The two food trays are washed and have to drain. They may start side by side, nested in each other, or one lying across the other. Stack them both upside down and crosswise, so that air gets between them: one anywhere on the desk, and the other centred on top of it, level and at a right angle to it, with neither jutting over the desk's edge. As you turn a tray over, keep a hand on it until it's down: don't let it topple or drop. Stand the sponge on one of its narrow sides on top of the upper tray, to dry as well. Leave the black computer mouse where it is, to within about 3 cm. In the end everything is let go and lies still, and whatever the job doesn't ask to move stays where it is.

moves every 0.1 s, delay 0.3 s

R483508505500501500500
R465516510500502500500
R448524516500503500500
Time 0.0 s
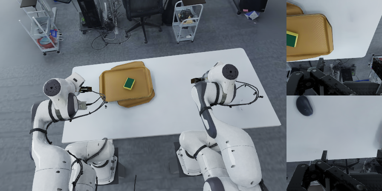C562 R582712391497590544400500494088e575664243 L400710378494588547400497492088e424666229

R446525518499504500500
R445525518499505500500
R444525519500506500500
R444525518500506500500
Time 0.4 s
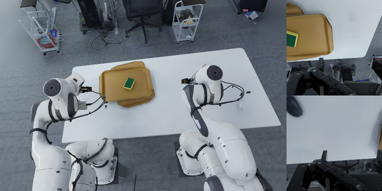C562 R564721396499590543400500498088e574659249 L400710378494588547400497492088e424666229

R444525518499505500500
R444524519499506501500
R445524519500506500500
R445525518500506500500
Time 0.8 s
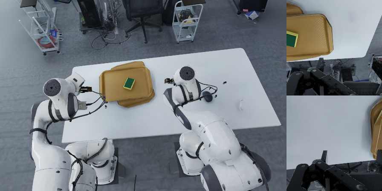C562 R541732402503591542400500506088e568649263 L400710378494588547400497492088e424666229

R444525518500507500500
R445525520499506500500
R444525520499506499500
R444524520500506499500
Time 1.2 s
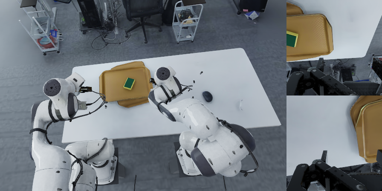C562 R521741408505591541401499514088e561643279 L400710378494588547400497492088e424666229

R449524517500506499500
R467513513500504500500
R472507510
R476508509501502499500
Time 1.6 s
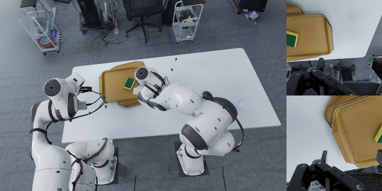C562 R498752414509591540402500522088e556641304 L400710378494588547400497492088e424666229

R456516513501505500500
R449520521500505500500
R440520520500505499500
R448514518501504499500
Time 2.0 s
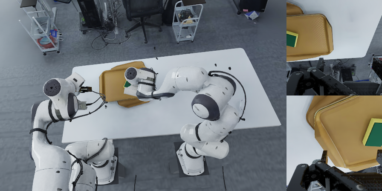C562 R483757419510592539404499527088e564647335 L400710378494588547400497492088e424666229

R455513517500503499500
R476508511
R493501505
R503497501
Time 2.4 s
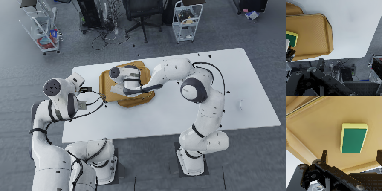C562 R461765425513592538405500532088e557659355 L400710378494588547400497492088e424666229

R501498499
hold
hold
hold
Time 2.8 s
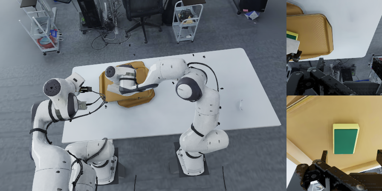C562 R459765427514591538405501533088e553663358 L400710378494588547400497492088e424666229

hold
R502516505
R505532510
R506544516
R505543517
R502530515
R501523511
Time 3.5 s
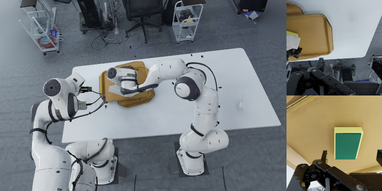C562 R461774429514592537405501533088e552666360 L400710378494588547400497492088e424666229

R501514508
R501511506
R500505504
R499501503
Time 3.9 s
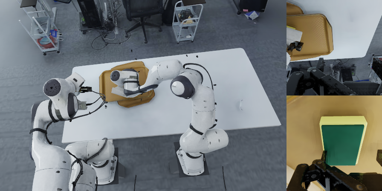C562 R463787434514592537405501533088e550673365 L400710378494588547400497492088e424666229

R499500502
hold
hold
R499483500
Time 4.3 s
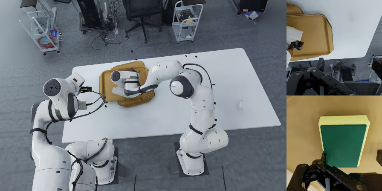C562 R463789435513592538405500533088e550674366 L400710378494588547400497492088e424666229

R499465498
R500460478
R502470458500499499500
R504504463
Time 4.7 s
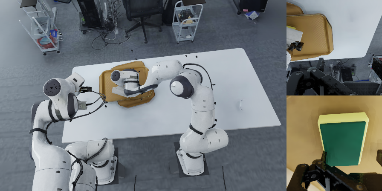C562 R462782435513592538405500532088e550671363 L400710378494588547400497492088e424666229

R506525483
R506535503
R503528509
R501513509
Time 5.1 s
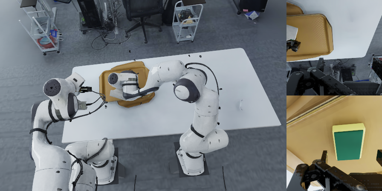C562 R463780422514591538405501532088e551664358 L400710378494588547400497492088e424666229

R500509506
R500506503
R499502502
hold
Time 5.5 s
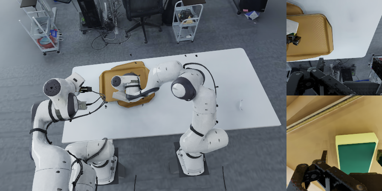C562 R464788425513592538405501532088e550667361 L400710378494588547400497492088e424666229

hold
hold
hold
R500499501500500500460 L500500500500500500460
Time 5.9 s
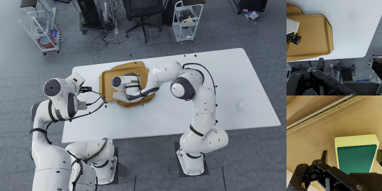C562 R464789425513592538405500531088e550668361 L400710378494588547400497492088e424666229

R500499501500500500460 L500500500500500500460
R500500500500499500460 L500500500500500500460
R501500500500499500460 L500500500500500500460
R501500500500500500460 L500500500500500500464
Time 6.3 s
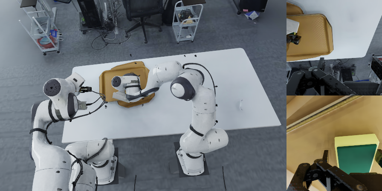C562 R464789426513591538405500532080e550668361 L400710378494588547400497492080e424666229

R501500500500500500460 L500500500500500500473
R500500499500500500460 L500500500500500500482
R500500499500500500460 L500500500500500500492
hold
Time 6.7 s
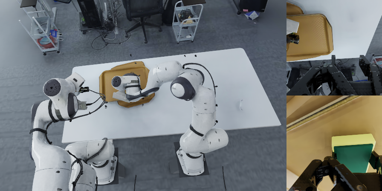C562 R464789426513591538405500531058e550668361 L400710378494588547400497492043e424666229

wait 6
R500492500
R500485500
R501474499
R502469499
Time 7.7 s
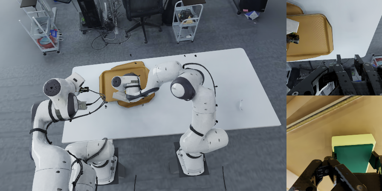C562 R464789426513591539405500531058e550668361 L400710378494588547400497492029e424666229

R502458500 L508509515498504502500
R502450500499500501490 L516519531496508504500
R516445505497503508490 L524528548493513506500
R530446510494506514490 L524528552492516507500
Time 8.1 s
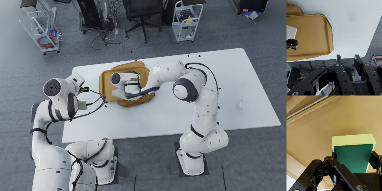C562 R464777426513591539405500531058e552662356 L401710378494588546400497493029e423664232

R546457519491507521490 L523526551491518507500
R547466519489509525490 L524527551491519507500
R546476517487509526490 L524527551490521506500
R545480516486509525490 L524528552490523506500
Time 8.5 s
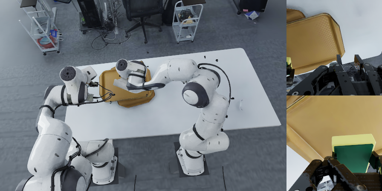C562 R474753431499595532410485540058e563650344 L412723398495593537403487518029e418647257

R542485516484509524490 L523527551490524504500
R542488517483509524490 L524527550489524504500
R540493517481508524490 L524527550489524503500
R541494519481508523490 L525527552489524503500
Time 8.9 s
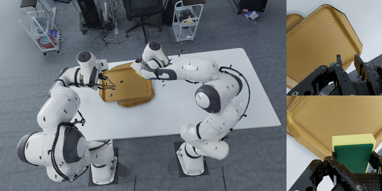C562 R495745440468593517427465559058e578646338 L422736419496597524416484552029e418639289

R541497519480507521490 L526527552489524501500
R541498520479506520490 L525526552489524501500
R543500522478505519490 L526524552490523499500
R546503523477505519490 L526524552491522499500
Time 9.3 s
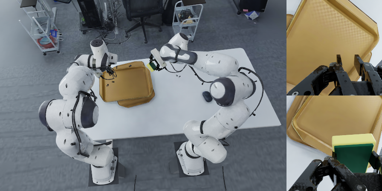C562 R511744446443582500447464576058e594652343 L431747437498599512437490577029e425643316

R549508525476504518490 L526522553492520498500
R551511526476503517490 L526519552492518498500
R531506518486500509490 L517510533495510498500
R526508515490499506490 L513508530496508499500
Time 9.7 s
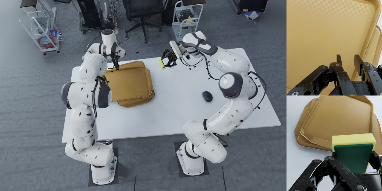C562 R533746456420557480465483592058e610671356 L443760460500600497471502596029e432660345

R527511515488500505490 L514506529497508499500
R526512513490500507490 L514508526497506499500
R514508507497500505490 L506506513498503499500
R496494501 L499496501
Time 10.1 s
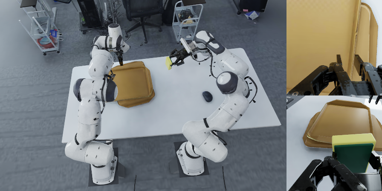C562 R546750462415543471467499594058e614687366 L450764474501600491485509598029e434679360

R496491501 L499493498
hold
R503504500 L501502500
hold
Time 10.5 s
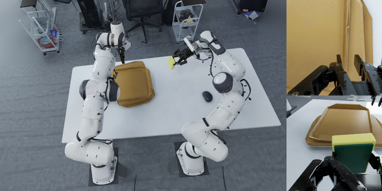C562 R548751464414540469467500594058e613694370 L451765477501599489487511599029e434690366

R499497501
hold
hold
hold
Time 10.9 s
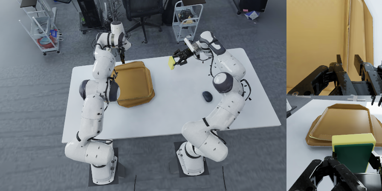C562 R549752464413539469467500594058e613695370 L451765477501599489487511599029e434690366

hold
L499520500
L498540500
L499551501
L500544501
L500526501
L499519501
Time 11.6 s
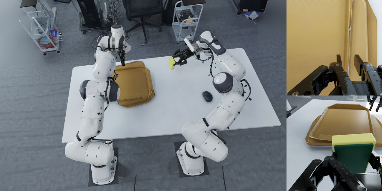C562 R549752464413539470467500594057e613695370 L451779477501599489487511599029e434692367

L499512501
L500508500
L500503500
hold
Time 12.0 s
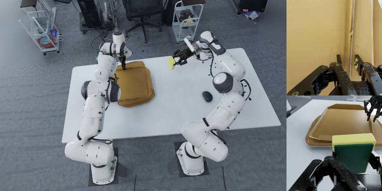C562 R549752464413539470467500594057e613695370 L451788477502599489487511599029e434696368

hold
hold
L500502500501500501471
L500504500500500501471
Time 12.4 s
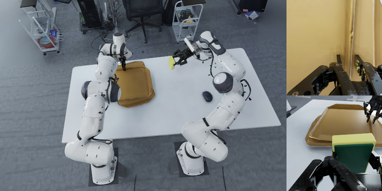C562 R549752464413539470467500594057e613695370 L451789477502599489487511599029e434696368

L500504500500500500474
L500502501500500500484
L499501500500500500490
L500501500500500500490
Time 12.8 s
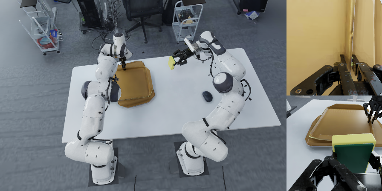C562 R549752464413539470467500594057e613695370 L451790477501599489488511599013e434696368

L500495500500500500490
L500490500
L500477499
L500467498
L500455495501500500491
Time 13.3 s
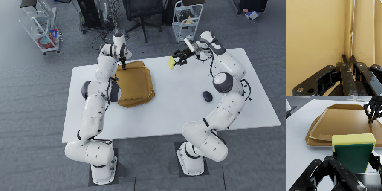C562 R549752464413539470467500594057e613695370 L451789477501599489488511599010e434695368

L500450492502500500491
L501446487503500501492
L502446484504500501493
L503448480505499501493
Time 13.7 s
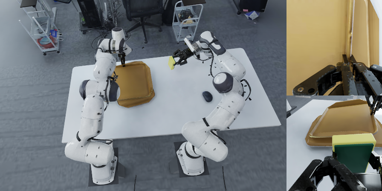C562 R549752464413539470467500594057e613695370 L451775476501600491488509599008e434688365

L502449477505499501493
L502452472506500501493
L503453471508500501493
L503456466510499501493
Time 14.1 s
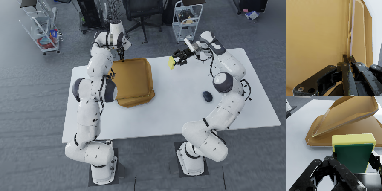C562 R549752464413539470467500594057e613695370 L452752470500600497487503599007e434670354

L502457463510499502494
L503462458511500502494
L504465457513500502494
L504467457515499501495
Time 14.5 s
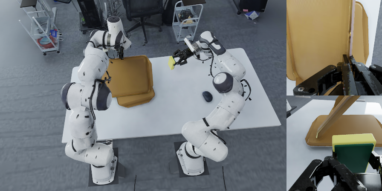C562 R549752464413539470467500594057e613695370 L454732458499600509487491599007e431652335

L503465458515499501495
L501466473513500501495
L500468486511500502495
L500482499506499501495
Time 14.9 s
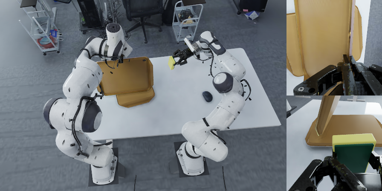C562 R549752464413539470467500594057e613695370 L456715439496595530488470595006e426640308

L501495501
L499501501
hold
L500497501
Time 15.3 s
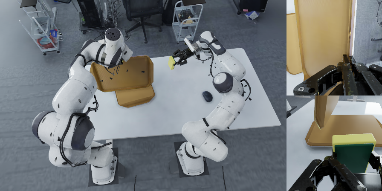C562 R549752464413539470467500594057e613695370 L456707435494592539489461591006e423638296

L500498500
L500498500
L500498500
L500498500
L500498500
L500498500
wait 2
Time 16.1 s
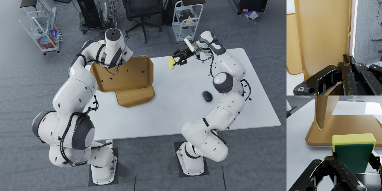C562 R549752464413539470467500594057e613695370 L456707435494592539488461591006e423638296

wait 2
L501497511506499501495
L503494523512498501495
L505496542518495503495
L507500552519494504495
L508503561518493505495
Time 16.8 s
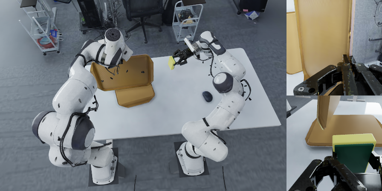C562 R549752464413539470467500594057e613695370 L457704440494588547487453587006e424638299

L508503560516493504495
L505510547511494503495
L505517534507496502495
L502521515503498501495
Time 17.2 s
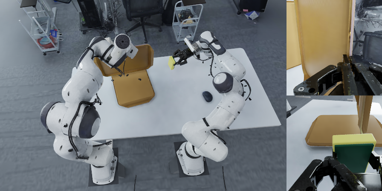C562 R549752464413539470467500594057e613695370 L459706459485576564483435574006e427640308

L500517506
L499511500
L499507500
L501502501
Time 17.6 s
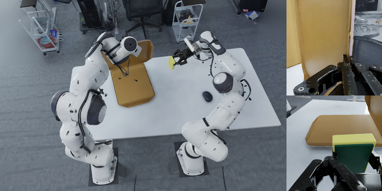C562 R549752464413539470467500594057e613695370 L461713471480570569481428567006e430644320

hold
hold
hold
hold
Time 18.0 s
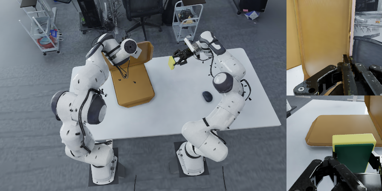C562 R549752464413539470467500594057e613695370 L461715470480569569481428567006e430644321

hold
hold
hold
hold
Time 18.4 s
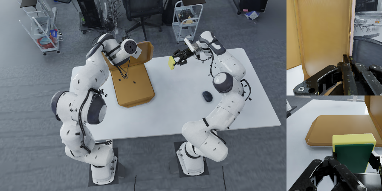C562 R549752464413539470467500594057e613695370 L461715470480569570481428567006e430644321

L499500500500500500514
L499500500500500500510
L500501500500500500509
L500503499
L499506503
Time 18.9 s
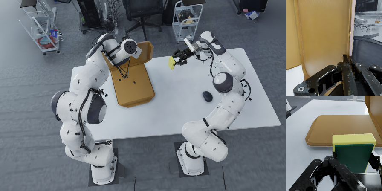C562 R549752464413539470467500594057e613695370 L461715471480569570481428566011e430644321

L498509507
L499511501497500499500
L502511492495500499500
L506513476490500498500
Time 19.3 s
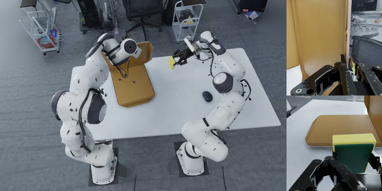C562 R549752464413539470467500594057e613695370 L460716472480569570481427566016e430644321

L508518467487500497500
L511524457486501496500
L511526453487500496500
L512530449492500498500
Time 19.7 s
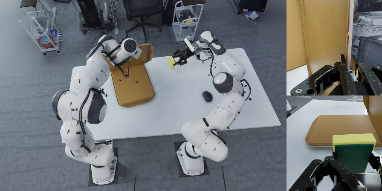C562 R549752464413539470467500594057e613695370 L462721465482577562479436574016e430644319

L512532451497500500500
L512537453502500501500
L511540455503500501500
L509543459504500501500
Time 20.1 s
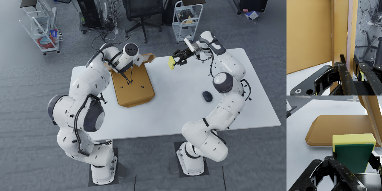C562 R549752464413539470467500594057e613695370 L467729449485583554478444580017e430641313

L508548459504500502490
L507552463505500502495
L507553467506500502493
L506555472506500502492
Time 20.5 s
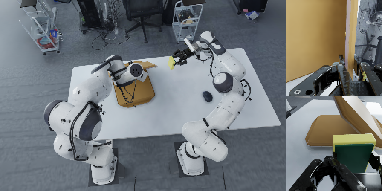C562 R549752464413539470467500594057e613695370 L472745431484579560479438576022e429640307

L505556476507499502490
L504554481508499502489
L503552484508500503488
L501543489506500502487
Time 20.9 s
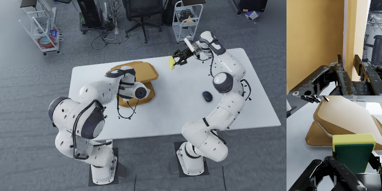C562 R549752464413539470467500594057e613695370 L475765419481571568481430569028e433642312

L500535492505500501486
L500522495503500501490
L500516496
L500509497
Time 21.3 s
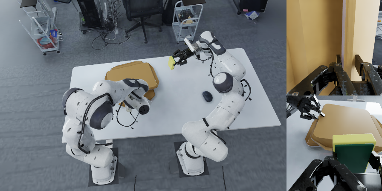C562 R549752464413539470467500594057e613695370 L476781415479563574483423561030e438646321

L499506497
L499504497
L499504497
L499504497
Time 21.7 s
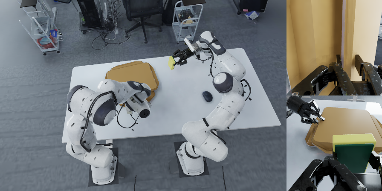C562 R549752464413539470467500594057e613695370 L476785415479561576483421559030e441648325

L499504497
L499504497
L499503498
L499501499
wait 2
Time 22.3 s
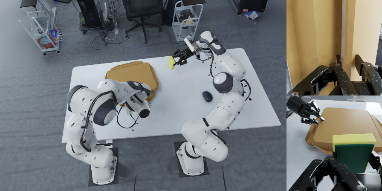C562 R549752464413539470467500594057e613695370 L476786414479562576484421559030e440648325

L500500499501500500514
L500499499501500500512
L501497493501499500512
L503494489501499500508
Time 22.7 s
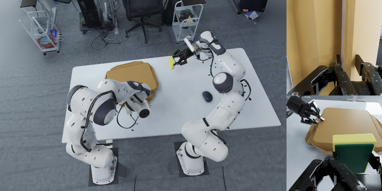C562 R549752464413539470467500594057e613695370 L476786414479562576484422560031e440648325

L506488483
L506484480
L503470481
L501457484
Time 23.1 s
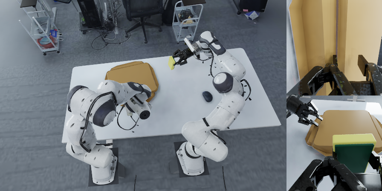C562 R549752464413539470467500594057e613695370 L478785409479563575483422560043e440646321

L485446486499495494500
L471446486498491488500
R481501496 L457451488495487483500
R461503491 L455455488494485481500
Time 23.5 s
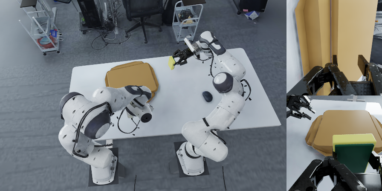C562 R549752464413539470467500594057e613694370 L478771402479563575479423560043e434641305

R441505488 L457459489493483480500
R438505487 L459461489494482480500
R439504486 L462464487493482481500
R440505486 L463466486492481482500
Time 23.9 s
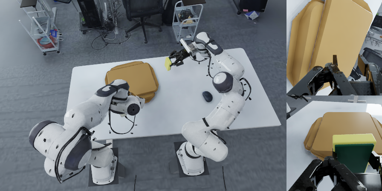C562 R535753461413539469466500594057e611691370 L460752398483574565446438556043e419640278

R439505487 L464466487490480483500
R439506487 L464466488490480484500
R439509487 L463465488490480485500
R440511487 L461464487491479485500
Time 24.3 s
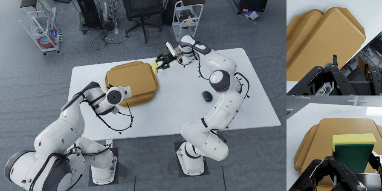C562 R512755456413539469466500594057e605686370 L446739394487583555420459543043e405646260

R441514488 L459461486490479486500
R441517488 L456459486490479487500
R448519490 L461462487491482491500
R455518492 L466468489493486493500
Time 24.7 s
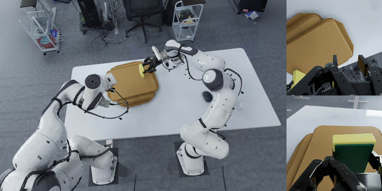C562 R483759449413539469466500594057e594685374 L427722389493592539402487514043e397654249

R478509498 L483485493496493497500e497501501
R496503501 L495496497
R506499503 L503504498
R504499500
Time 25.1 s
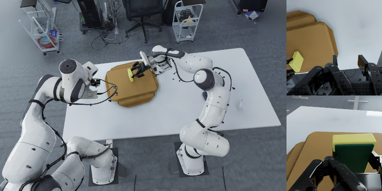C562 R464766445413539469467500594057e586688377 L413708385496595530400498495043e397656246

R499500499 L498500499
R499500499
hold
hold
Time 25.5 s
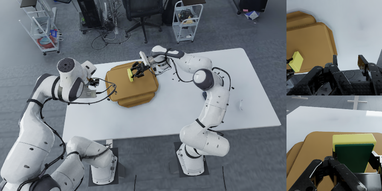C562 R466766446413539469467500594057e585689377 L414709385496595529400498495043e396656247

hold
hold
hold
hold
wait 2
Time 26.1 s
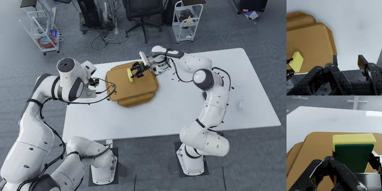C562 R466766446413539469467500594057e585689377 L414709385496596529400497495043e396656247

hold
R500506500
R500512500
R499514500
R498512501
R498507502
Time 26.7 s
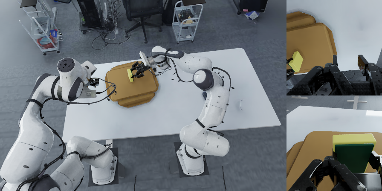C562 R466767446413539470467500594057e585689378 L414709385496596529400497495043e396656247

R499506502
R499504501
R499502501
hold
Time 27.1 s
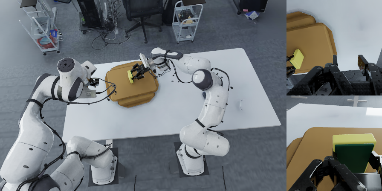C562 R466771445413539470467500594057e585691378 L414709385496596529400497495043e396656247

hold
R499500501500500500531
R500500501500500500531
R500500501500500500531
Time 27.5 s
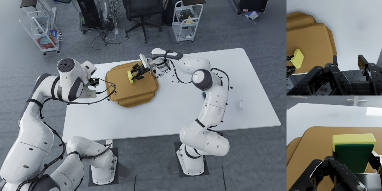C562 R466772445413539470467500594057e585692379 L414709384496596529400497495043e396656247

R500500500500499500523
R506498502499499500513
R512495504
R522490508
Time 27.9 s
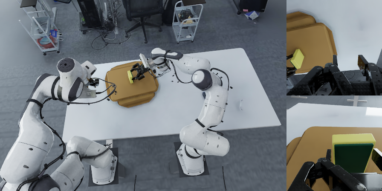C562 R466772446413539470467500594085e585692379 L414709384496596529400497495043e396656247

R528487508
R532475509
R533465509
R527457507
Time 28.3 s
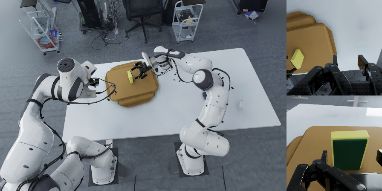C562 R473768449413538469467500594088e587690377 L414709384496596529400497495043e396656247

R521456505
R509476501
R502493499
R498504498
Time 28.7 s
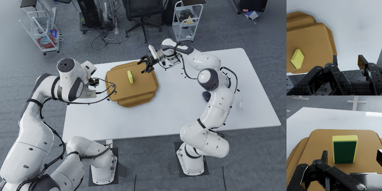C562 R484754453413539469467500594088e591684374 L414709384496596529400497495043e396656247

R499502500
hold
hold
hold
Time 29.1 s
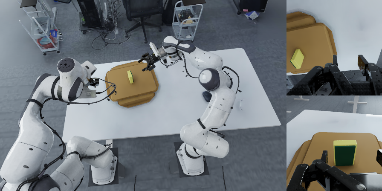C562 R485751453413539469466501594088e592681373 L414709384496596529400497495043e396656247

hold
hold
hold
hold
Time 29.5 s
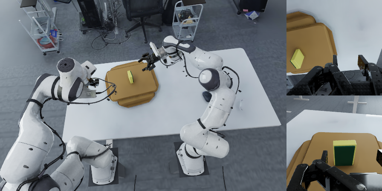C562 R485750453413539469466501594088e592681373 L414709384496596529400497495043e396656247

hold
hold
hold
hold
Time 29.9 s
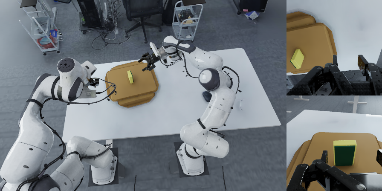C562 R485750453413539469466501594088e592681373 L414709384496596529400497495043e396656247

hold
hold
hold
hold
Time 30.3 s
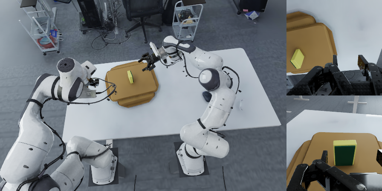C562 R485750453413539469466501594088e592681373 L414709384496596529400497495043e396656247

done
